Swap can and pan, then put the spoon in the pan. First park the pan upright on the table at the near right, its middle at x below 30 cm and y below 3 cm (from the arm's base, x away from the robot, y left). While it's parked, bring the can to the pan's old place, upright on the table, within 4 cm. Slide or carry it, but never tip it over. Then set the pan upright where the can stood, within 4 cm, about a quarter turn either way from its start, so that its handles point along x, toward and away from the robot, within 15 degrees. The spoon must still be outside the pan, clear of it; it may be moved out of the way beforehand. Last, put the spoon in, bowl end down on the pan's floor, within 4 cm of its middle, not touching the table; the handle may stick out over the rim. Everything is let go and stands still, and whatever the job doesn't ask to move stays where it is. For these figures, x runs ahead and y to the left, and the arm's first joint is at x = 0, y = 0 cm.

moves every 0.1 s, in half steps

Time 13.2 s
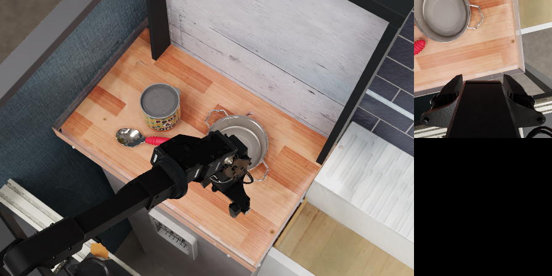C566 R508689306507600501434504575056

R508504511500496500500
R517512522498492502500
R537524552499468510500
R552538576498442516500
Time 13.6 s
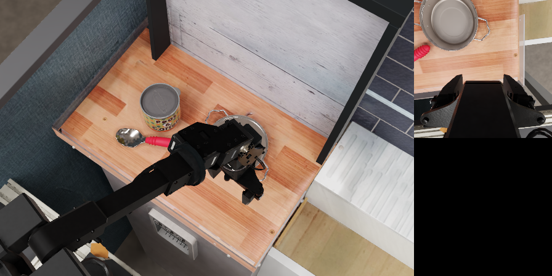C566 R513690313503600503423501563056

R562550591499428522500
R565554598501420526500
R560560591505426524500
R549566582507432521500
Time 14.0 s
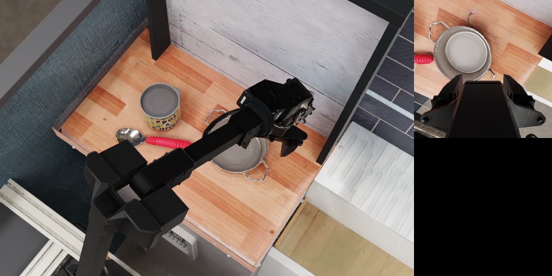C566 R525699332485599503402485513056

R525558551504456514500
R507550525501480508500
R499528510501490504500
R501512506
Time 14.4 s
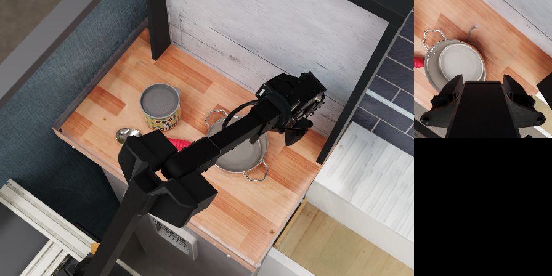C566 R527705337479598502402479498056

R501506504
R501506504
R500506502
R500508502
R498504502
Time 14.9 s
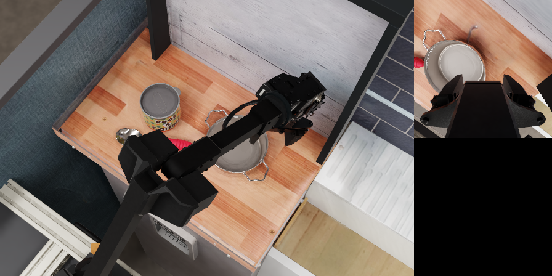C566 R527705337479598502402479498056

hold
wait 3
R496524499500500500490
R494548497500500498490
R490548497498500500481
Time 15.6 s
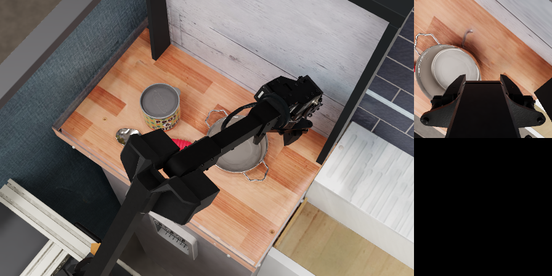C566 R527710338482598504402482497043

R485540496497500504481
R494522497498500502481
R496510497500500500481
R498502498500500500483
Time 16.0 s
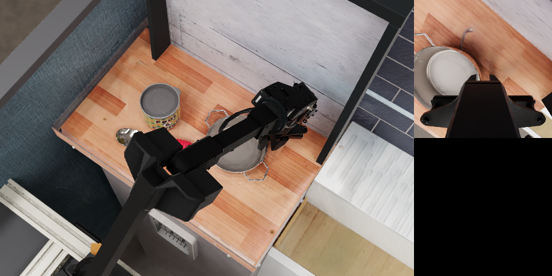C566 R526714338481598503402481497014

R496502497498500502487
R498500498500500502491
hold
hold
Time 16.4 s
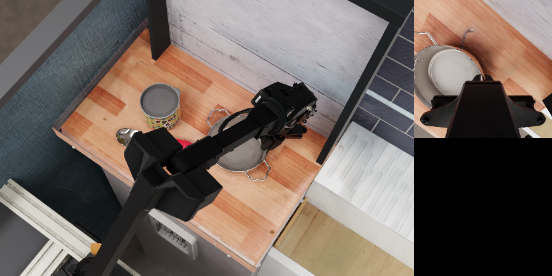C566 R526714338481598503402481496005

hold
R500486500
R500474500
R500460498
R502450500
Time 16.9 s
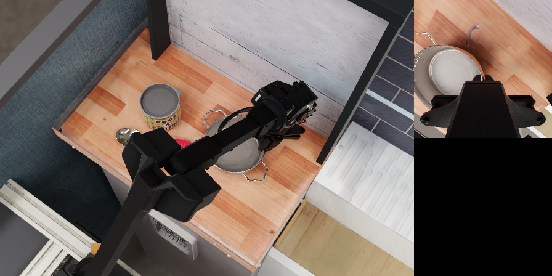C566 R524711337478598501403478496005

R504462501
R504484501
R506492503
R506492501
R504492503
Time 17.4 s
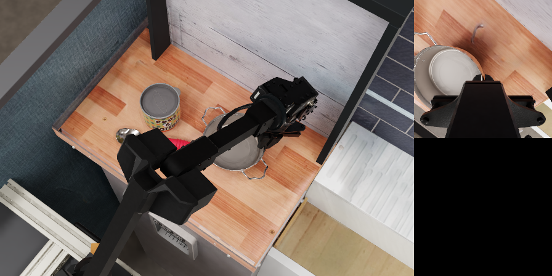C566 R524709337478598501403478496005

R504492501
R504494501
R504496501
hold
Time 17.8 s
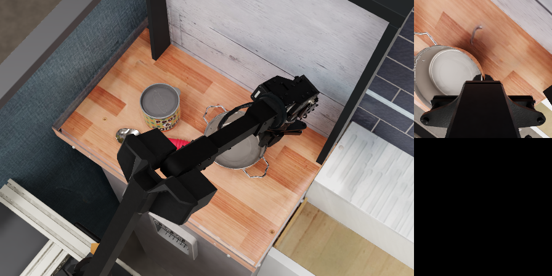C566 R525708337478598501402478496005

hold
hold
R496498486
R494500472500502500496
R486498441500506498496
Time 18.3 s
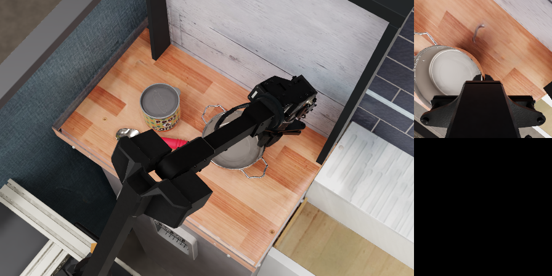C566 R524706336480598502402480496005

R480504412500510500496
R484510405500512500496
R487516413500512500496
R488530443500508502496
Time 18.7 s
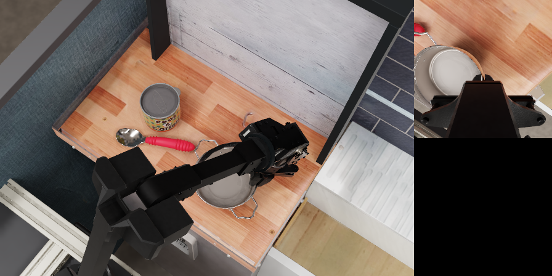C566 R520709319480598504402480503005

R494538469
R496534484
R492530489
R495520491
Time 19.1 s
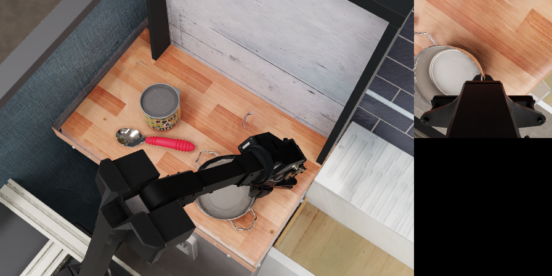C566 R520713316482598505402481504005

R495512493
R497508494
R497508494
R497508494
R497508494
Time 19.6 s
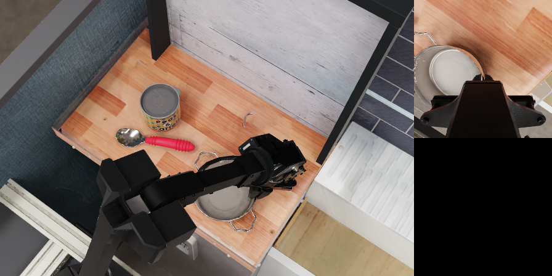C566 R520714316481598505402481504005

R497508496
R497506496
R497506496
R497506496
R498504498
hold
R498504498
hold
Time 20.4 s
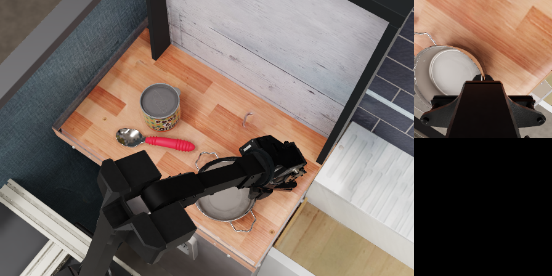C566 R520714316481598506402481505005

R498502500498500500540
R498502500498500500540
R504478501500500500540
R511454505502500498520
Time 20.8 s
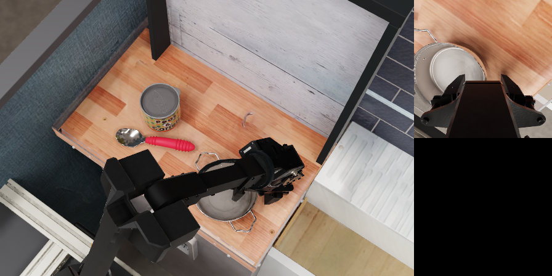C566 R519716315478598504403478505049

R506422517501500494507
R502394532501500490500
R471412568504500483500
R432446600503498479500
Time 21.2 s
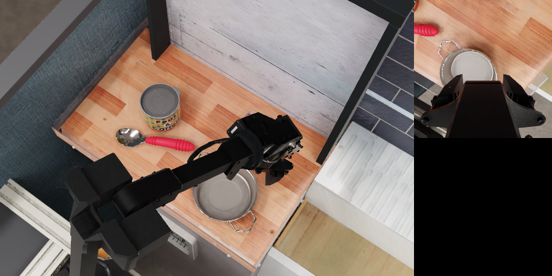C566 R515700322483598503402482510055

R400472616502492482500
R393484623501490480500
R397490618502490482500
R398494614502490484500
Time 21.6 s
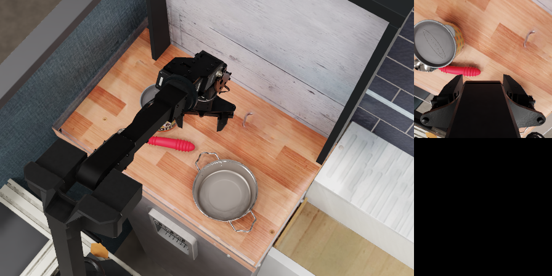C566 R496698343495600502401495509055

R426500582503492490500
R449506555501494494500
R478500529
R496496515
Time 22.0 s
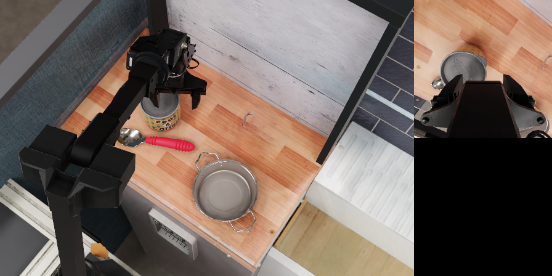C566 R488700351498600501400498506055

R499490510
R499490508
R499490510
R499490508
R499492506
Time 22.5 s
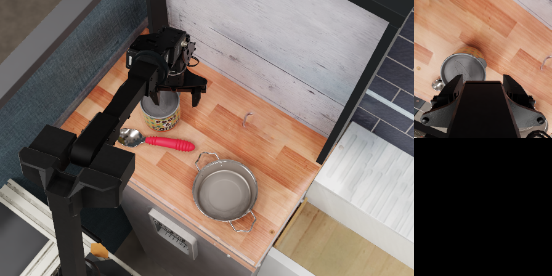C566 R488700352498600502400498506055

R498496502
R498496502
hold
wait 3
R500518502500500500490
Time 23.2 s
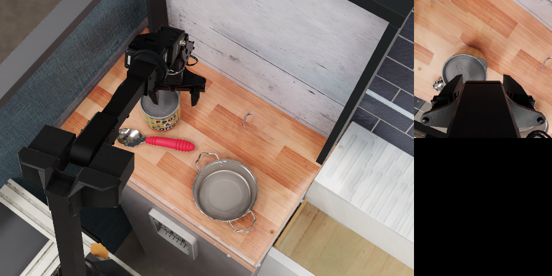C566 R488700353499600503400499506053

R502536502500500500490
R502536500500500500481
R500530498498500502481
R499518496498500502481
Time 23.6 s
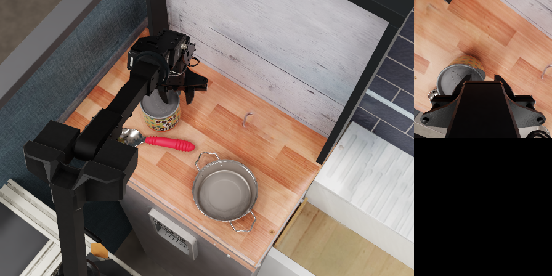C566 R488703355500600505400500506028

R499512494496500503481
R499508494498500500483
R499508492496500501487
R499508494498500502491
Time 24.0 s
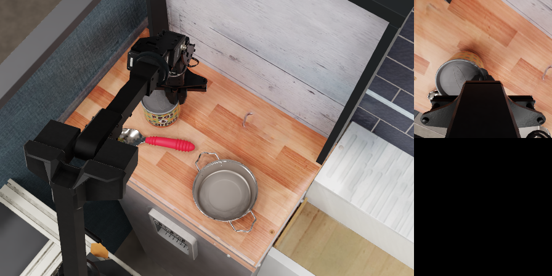C566 R488704355500600506400500506008

R501506494498500502493
R501506494498500500495
R499506496498500500495
R499488496
R499474496
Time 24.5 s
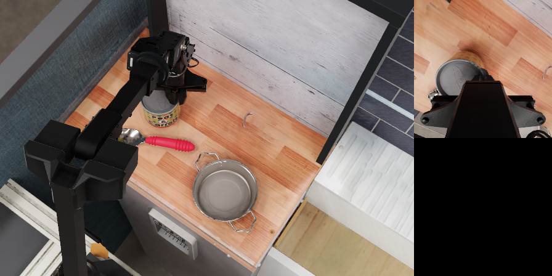C566 R488704354499600504400499506008

R500454498
R503440504
R503454508
R503474510506500497493
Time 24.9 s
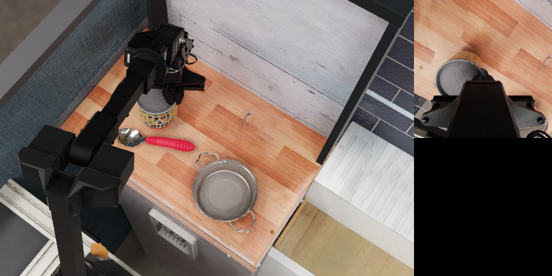C566 R487699352498600501400498506008

R503486506
R503486506
R503486508
R503486506
R503488504
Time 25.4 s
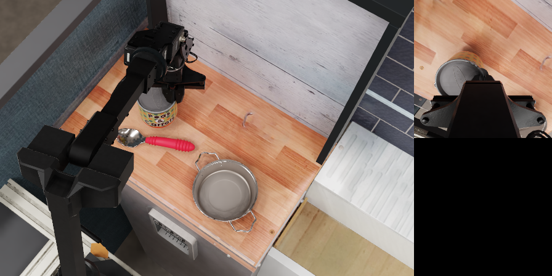C566 R487698353498600501400498506008

R503492504
R503496504
R500498502
hold
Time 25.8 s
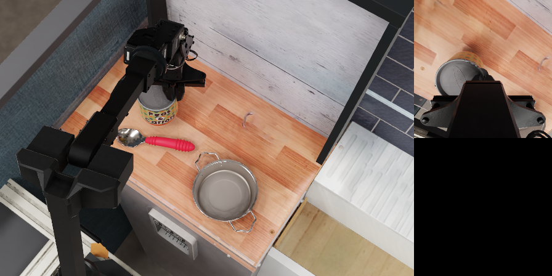C566 R488697353499600502400499506008

hold
R512496498
R528492496
R564492494
R599496489
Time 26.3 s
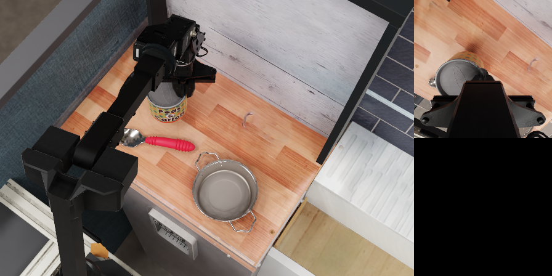C566 R494694353499600504400499503008

R621502468
R626510445498506502494
R607524438498506502493
R583536443500506502493
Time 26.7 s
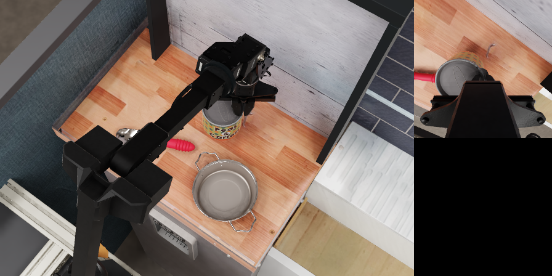C566 R517696345500600504400500503008

R545544462
R521546479
R504542487
R499534490
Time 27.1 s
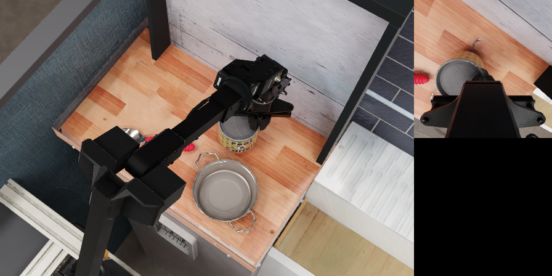C566 R522701342501600504400501504008

R499520494
R499512494
R499510496
R499508496
R499508496
R501508496
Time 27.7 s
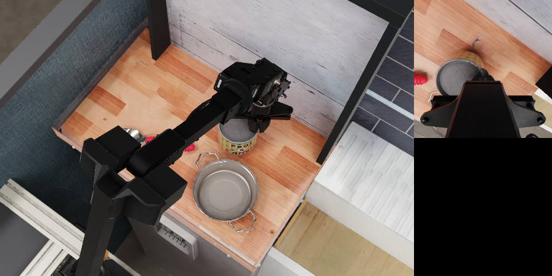C566 R522703341501600504400501504008

R499508496
R498504498
hold
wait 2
R500500500500500500540
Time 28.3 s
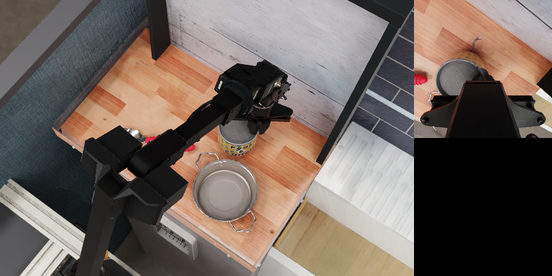C566 R522704341500600504400500505012

R500498500500500500540
R498486498500500500539
R496468501500500500519
R462466499500478500506
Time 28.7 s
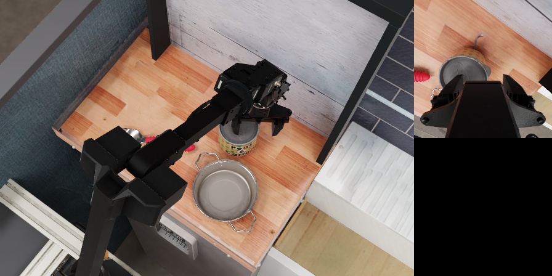C566 R521702340499600503400499503055

R427468499502454498500
R399478501502424498500
R386488507500402498500
R384496505500400500500
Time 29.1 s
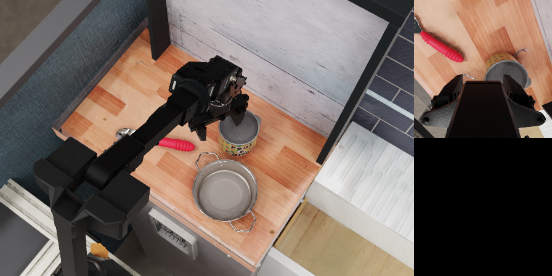C566 R502699339498600502414499448056

R386500505502398500500
R400526503502400500500
R412550505502402500500
R444554501498434500500
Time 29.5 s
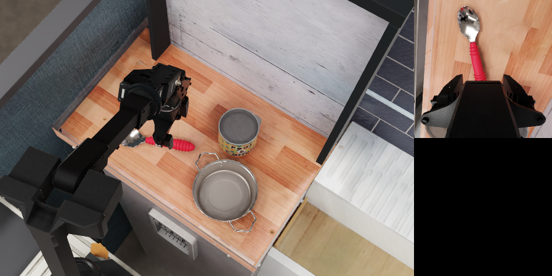C566 R484704340498600503467502406056

R472548502498464500500
R490526501498484500500
R492510497
R492502499
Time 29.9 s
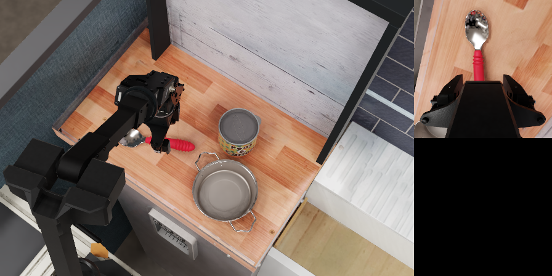C566 R482709340498600502477501403056

R494500499
R494500499
R494500501
R494500501
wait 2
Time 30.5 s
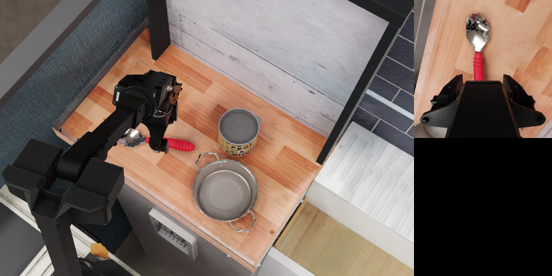C566 R481709340498600502478501402056

hold
hold
R498520498500500500490
R496540497500500500490
R495542495498500500481
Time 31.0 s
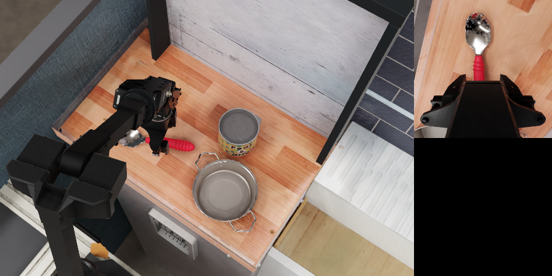C566 R481714339498600502478501402043

R495534495498500500481
R498518498500500500481
R500506500500500500481
R500502500500500500483
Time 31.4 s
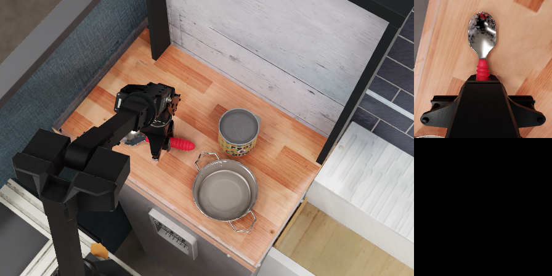C566 R481717339498600502479501402017

R500500502500500500487
R500500502500500500492
R500502500500502500492
R500488500500502500492
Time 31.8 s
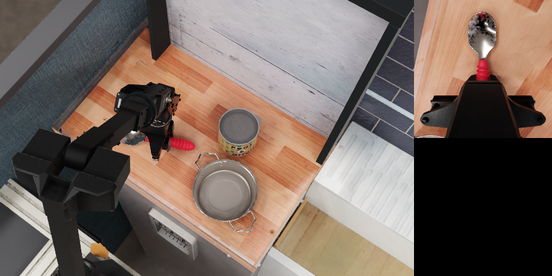C566 R481717339498600502479501402017

R500474500
R502460502
R503450504
R503466506
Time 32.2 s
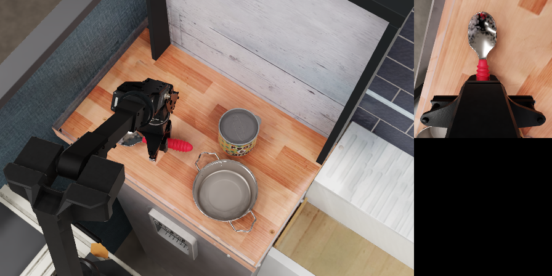C566 R480712337497600498478498402017

R503484506
R503492506
R503492506
R503492506
R503494504
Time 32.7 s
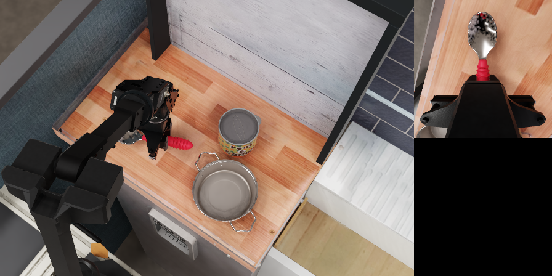C566 R480711337497600499478498402017

R501496504
R501496504
hold
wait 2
R491500491
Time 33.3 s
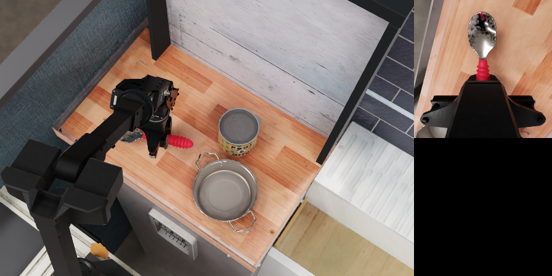C566 R480710338497600500478499403017

R484500484
R478500471
R476504459
R500512454
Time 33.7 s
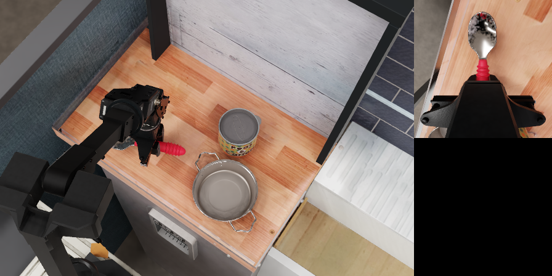C566 R477710333497600501478500402017

R520518455
R520530465
R517536478
R508534485
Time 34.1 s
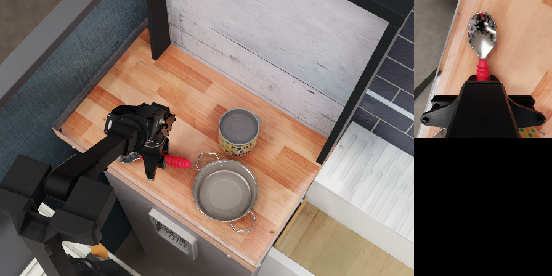C566 R479714329499600503479503402017

R504532483
R502520486
R502512488
R501506492
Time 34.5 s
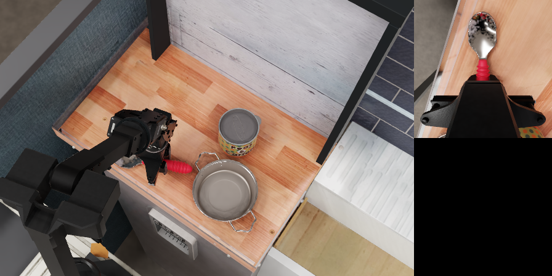C566 R480716328498600502479502402017

R503506494
R503506494
R501506490
R501504494
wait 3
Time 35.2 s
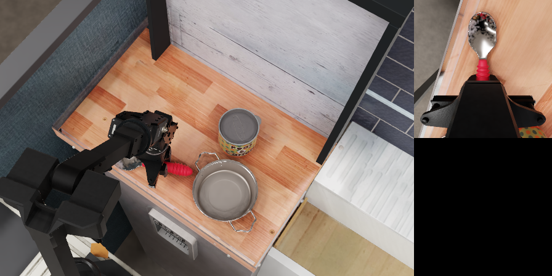C566 R480717327498600502479501402017

R500502500500500500540
R500502500500500500540
R500486498498500500528
R500468500500500500508
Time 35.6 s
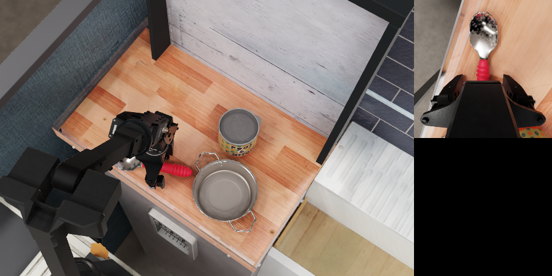C566 R480717327498600501478500402055

R516442496500512502500
R531418494502524502500
R570432481499554506500
R601454471497576508500
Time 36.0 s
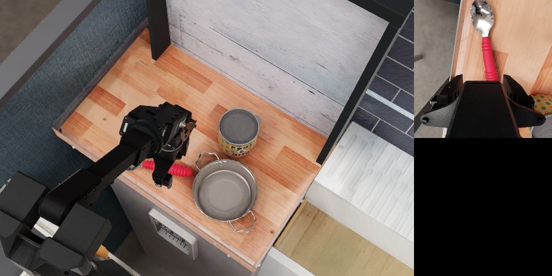C566 R485705323493600498462495408056

R625478471491590511500
R635492480487592512500
R628508493485584510500
R617516501485576508500
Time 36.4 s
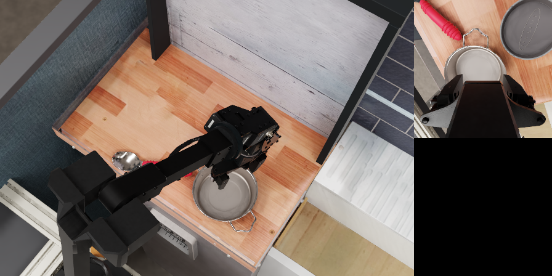C566 R513703320483599497412483455056

R571526503491546507500
R534528502496522503500
R510516503498510502500
R506502503
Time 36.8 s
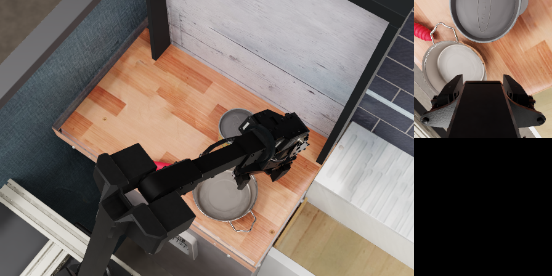C566 R520708320479598496407478470056

R504496503
R504496503
R504496503
R505494505
R503498504
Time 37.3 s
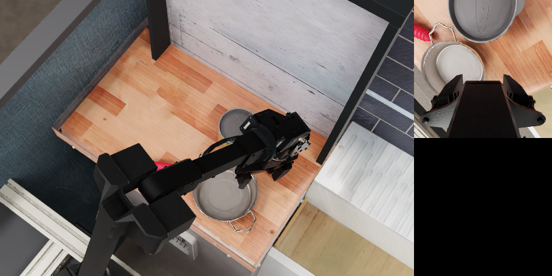C566 R520707320479598496407479470056

hold
hold
hold
R496522501500500500490
R490544499500500500490
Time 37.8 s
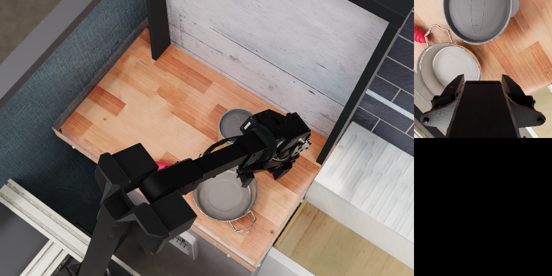C566 R522709321482598498406482471049

R487546494498500502481
R485538492496498503481
R489522495496498503481
R492510497498498502481
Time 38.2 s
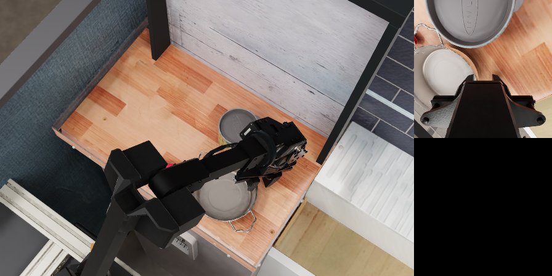C566 R521715320481598498406482471021

R494504497498498500483
R494502497498498500487
R494502499498498502491
R494504497498500502495
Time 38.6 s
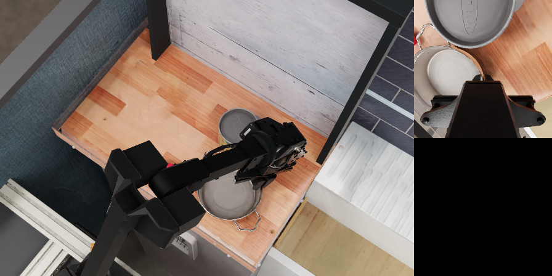C566 R521715320481598498406482471006

R496502499
R496502499
R496480499
R496458499
R498436500
R505418505
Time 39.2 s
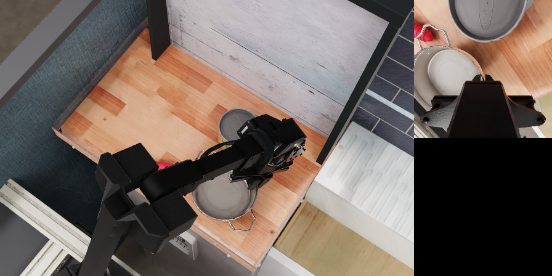C566 R518708319477597495407476472005

R507446505
R509476507503498496496
R505490505
R504492503
R504492503
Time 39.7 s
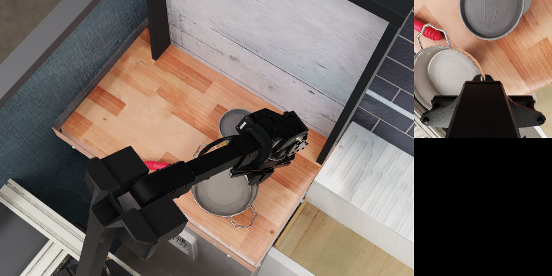C566 R519704319478597496407478472005

R507490505
R503494504
R502496502
hold
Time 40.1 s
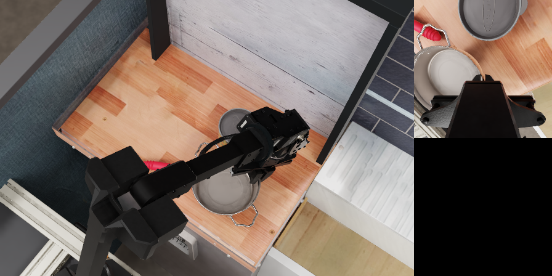C566 R519704319478598496407478472005

hold
R487500508500506498496
R472500514500510498496
R439500528501536496496
R414502537501562494496
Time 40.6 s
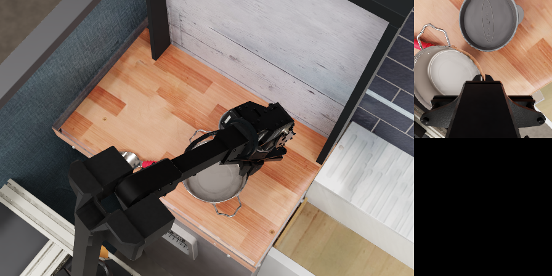C566 R513703323482598500402482493005

R406500549502570498496
R411500556502572498496
R420508565502574500496
R425510572504574501496
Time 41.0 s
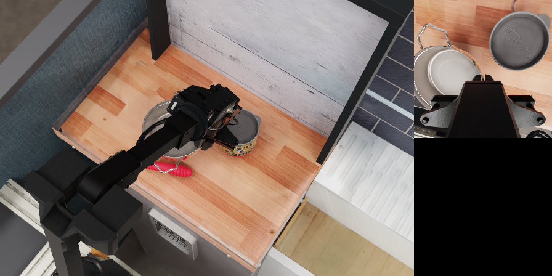C566 R498703336488599511415484550005

R436530565504570503496
R445552554503566506496
R463560529501542506496
R476560505499518506496
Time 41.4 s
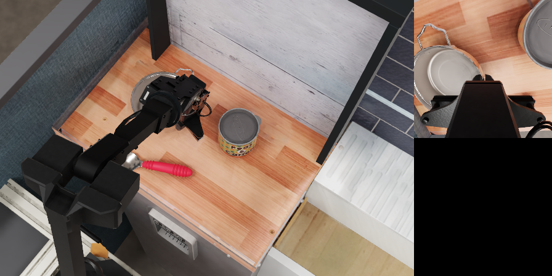C566 R490710345491598519441479578005

R489544493497510504496
R493530493
R496518497
R496512497
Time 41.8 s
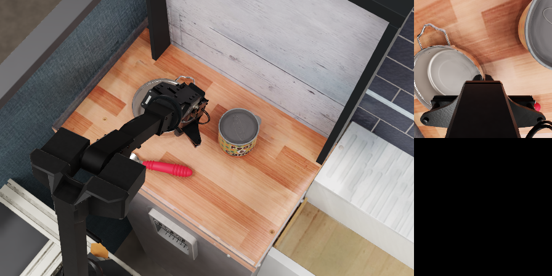C566 R489715345491598519443479579005

R496506499
R496506499
R497506496
R496506497
R496506499
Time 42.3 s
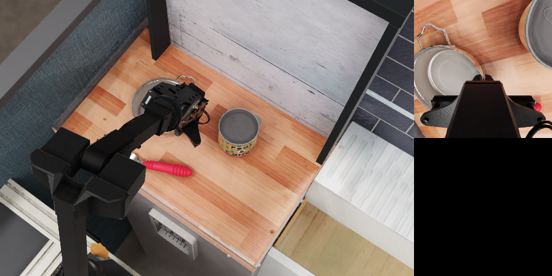C566 R489715345491598519443479580005

R497506496
R498504498
R498504498
R497504496
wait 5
R500500500500500500540
R500500500500500500540
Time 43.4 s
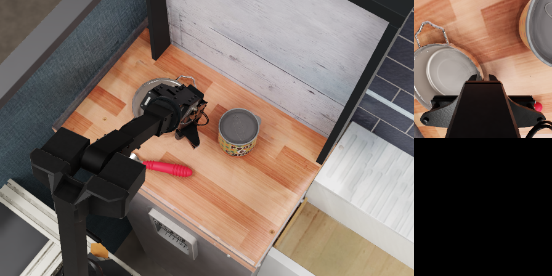C566 R489716345490598519444479580026

R502486498500500500540
R508466501502502500520
R500448488498516498507
R494432483496530499500
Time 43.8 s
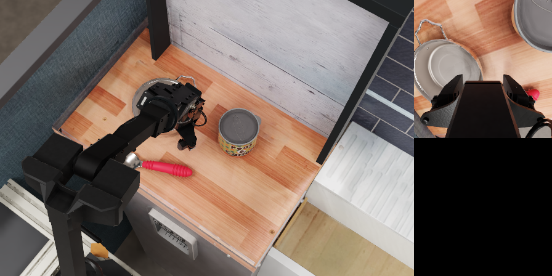C566 R488712343490598517449480584055

R476448469489550495500
R460474459483570494500
R472494443481572494500
R494504438483572492500
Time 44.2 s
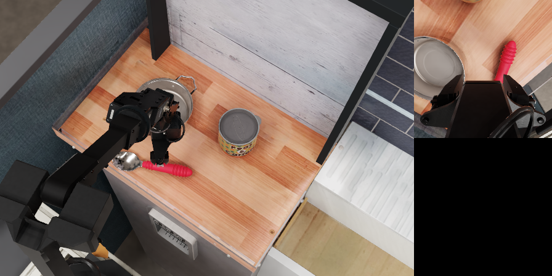C566 R482708331498600506502494600056

R504514457489554493500
R506520483493530495500
R506512497497514496500
R504502501
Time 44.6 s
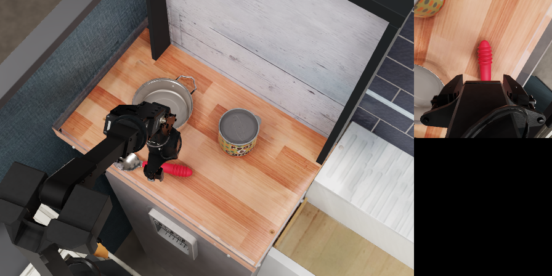C566 R482710327501600501523499597056

R504496501
R504496501
R504496501
R504496503
R504496501
R504496501
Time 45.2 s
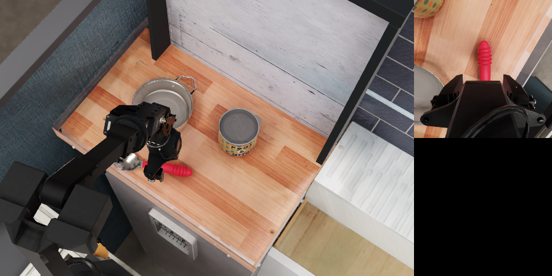C566 R482711327501600501523499597056

hold
R502516500502500500490
R501532496500500500490
R499534492496500501481
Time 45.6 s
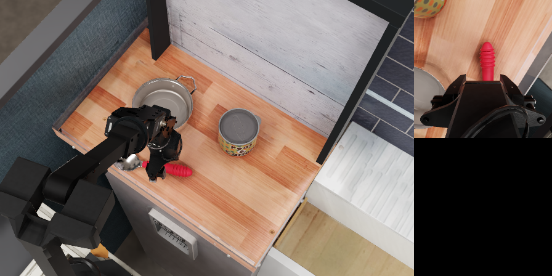C566 R483713327502600503523497597043

R497530492496500501481
R499516496500500500481
R499508494498500500481
R499504496498500500483
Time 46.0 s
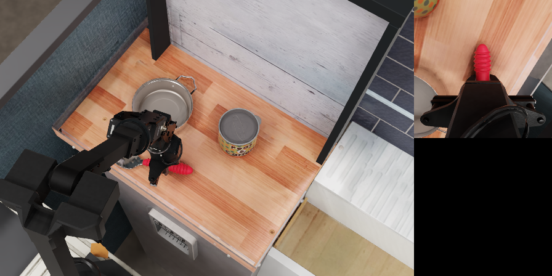C566 R483716327503600502523497597018

R499502496498500500487
R499502496498500500487
R500502498500500500492
R500490498498500500492
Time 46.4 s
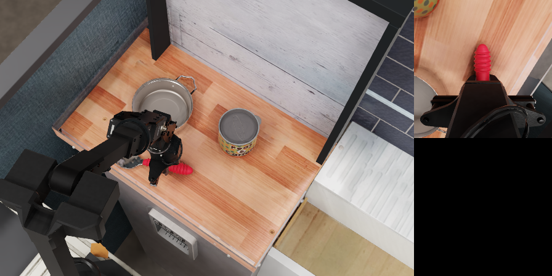C566 R483716327503600502523497597017

R500478498498500500492
R504446503499498496490
R512418517505494491490
R527420539506488483490
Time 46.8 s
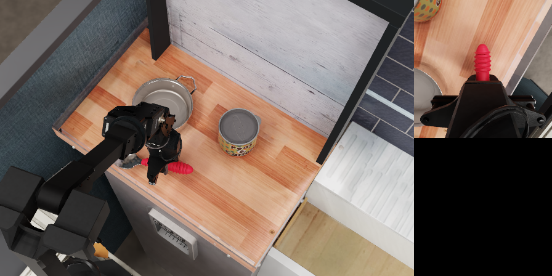C566 R483709325503600497522502598017

R542432559505482477490
R545462583503478473490
R546486601500476472490
R523506602497478474490
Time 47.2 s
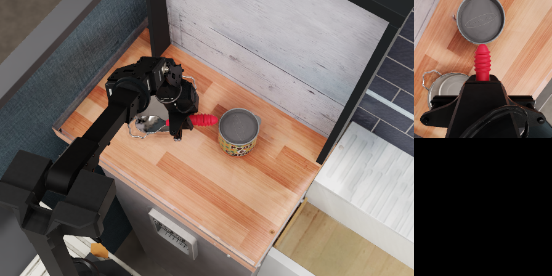C566 R494699343526597502505497600017

R507512596497480476490
R497516567496486486490
R497520537497492494490
R500512514
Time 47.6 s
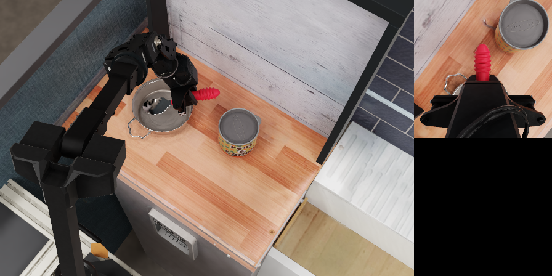C566 R495703353534594501497500600017

R499500508
R499494506
R497494506
R499492506
R499494506
R499496504
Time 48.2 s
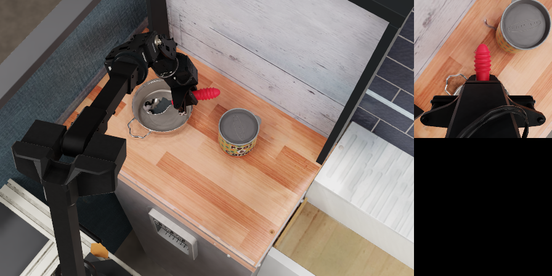C566 R495703354534594501497500600017

R499496504
hold
hold
hold
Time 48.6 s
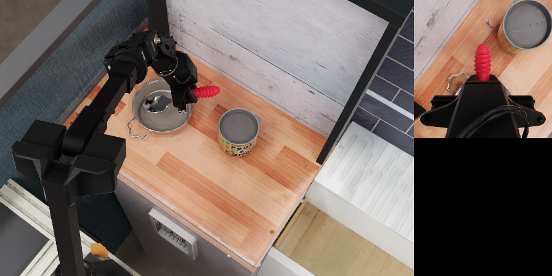C566 R495703354534594502497499600017

hold
R496508497
R489516495
R491524493
R493528495
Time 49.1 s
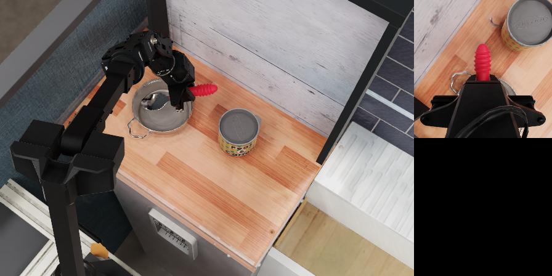C566 R494704356535594504497496600017

R497530492
R499524494
R497514496
R499508494
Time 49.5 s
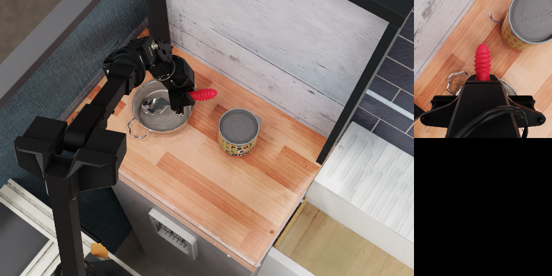C566 R494707355535594504497497600017

R499506494
R497506496
R499504496
R501504494
R499506496
R500504498
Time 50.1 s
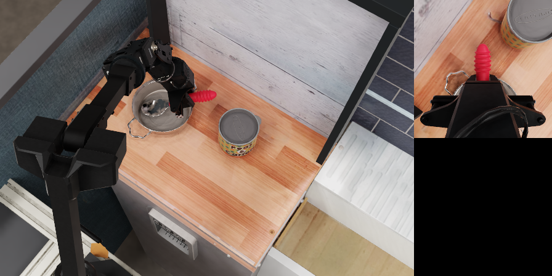C566 R494708355535594503497498600017

hold
hold
hold
R500500500500500500522
R500500498500502500522
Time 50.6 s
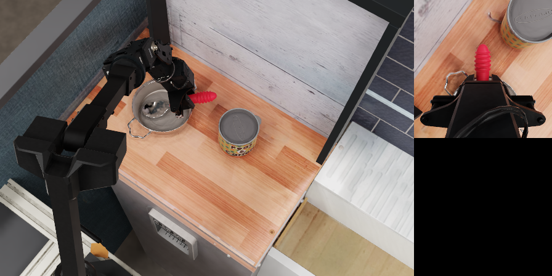C566 R494708355535594503497498600030

R494486499500502500515
R490472499
R486444500
R486416504
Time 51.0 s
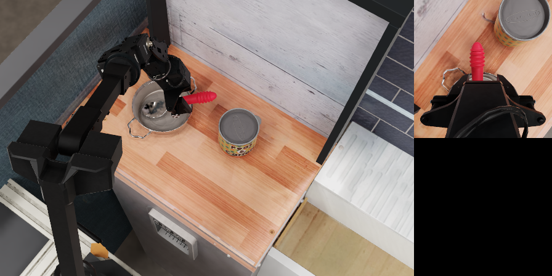C566 R492703353535594499498502600038

R490428503
R495444509506498499500
R499472504
R499486504
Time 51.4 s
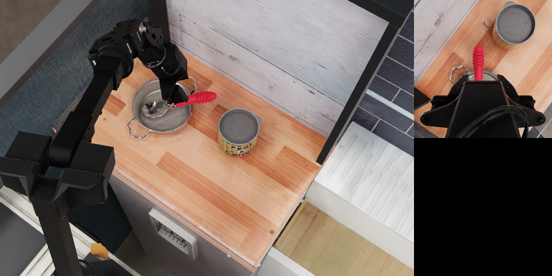C566 R492695353536593501497500600038

R496492503
R498492502
R499492504
R497492504
R498494502
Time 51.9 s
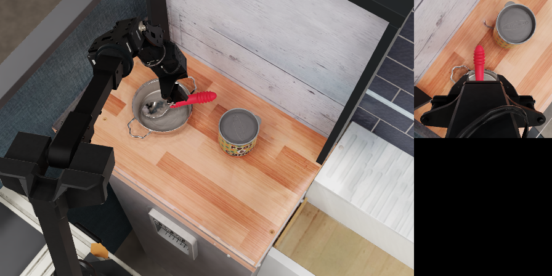C566 R491694353536593501497500600038

R498496502
hold
hold
hold
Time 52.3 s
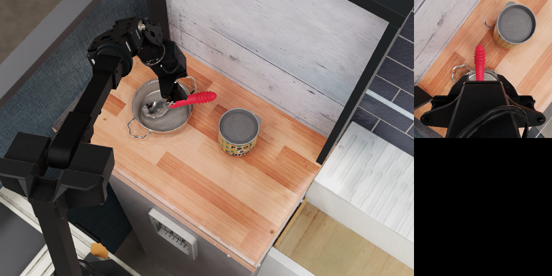C566 R491694353536593502497499600038

hold
hold
hold
hold
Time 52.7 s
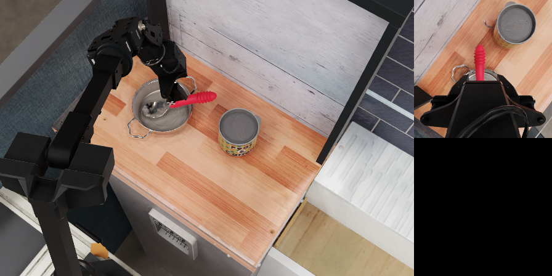C566 R491694353536593502497499600038

hold
hold
hold
hold
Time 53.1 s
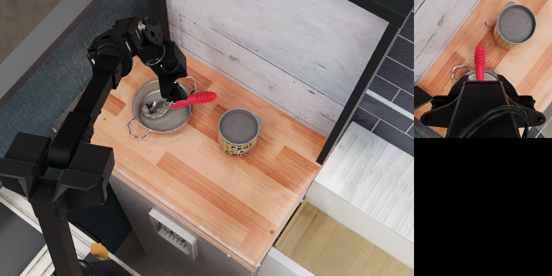C566 R491694353536593502497499600038

hold
hold
hold
hold
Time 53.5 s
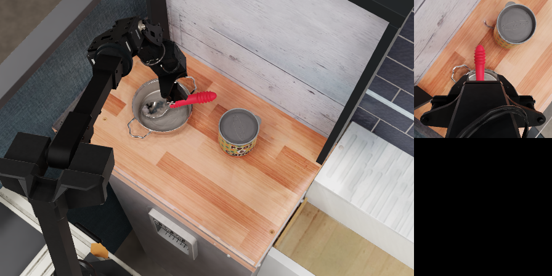C566 R491694353536593502497499600038

done
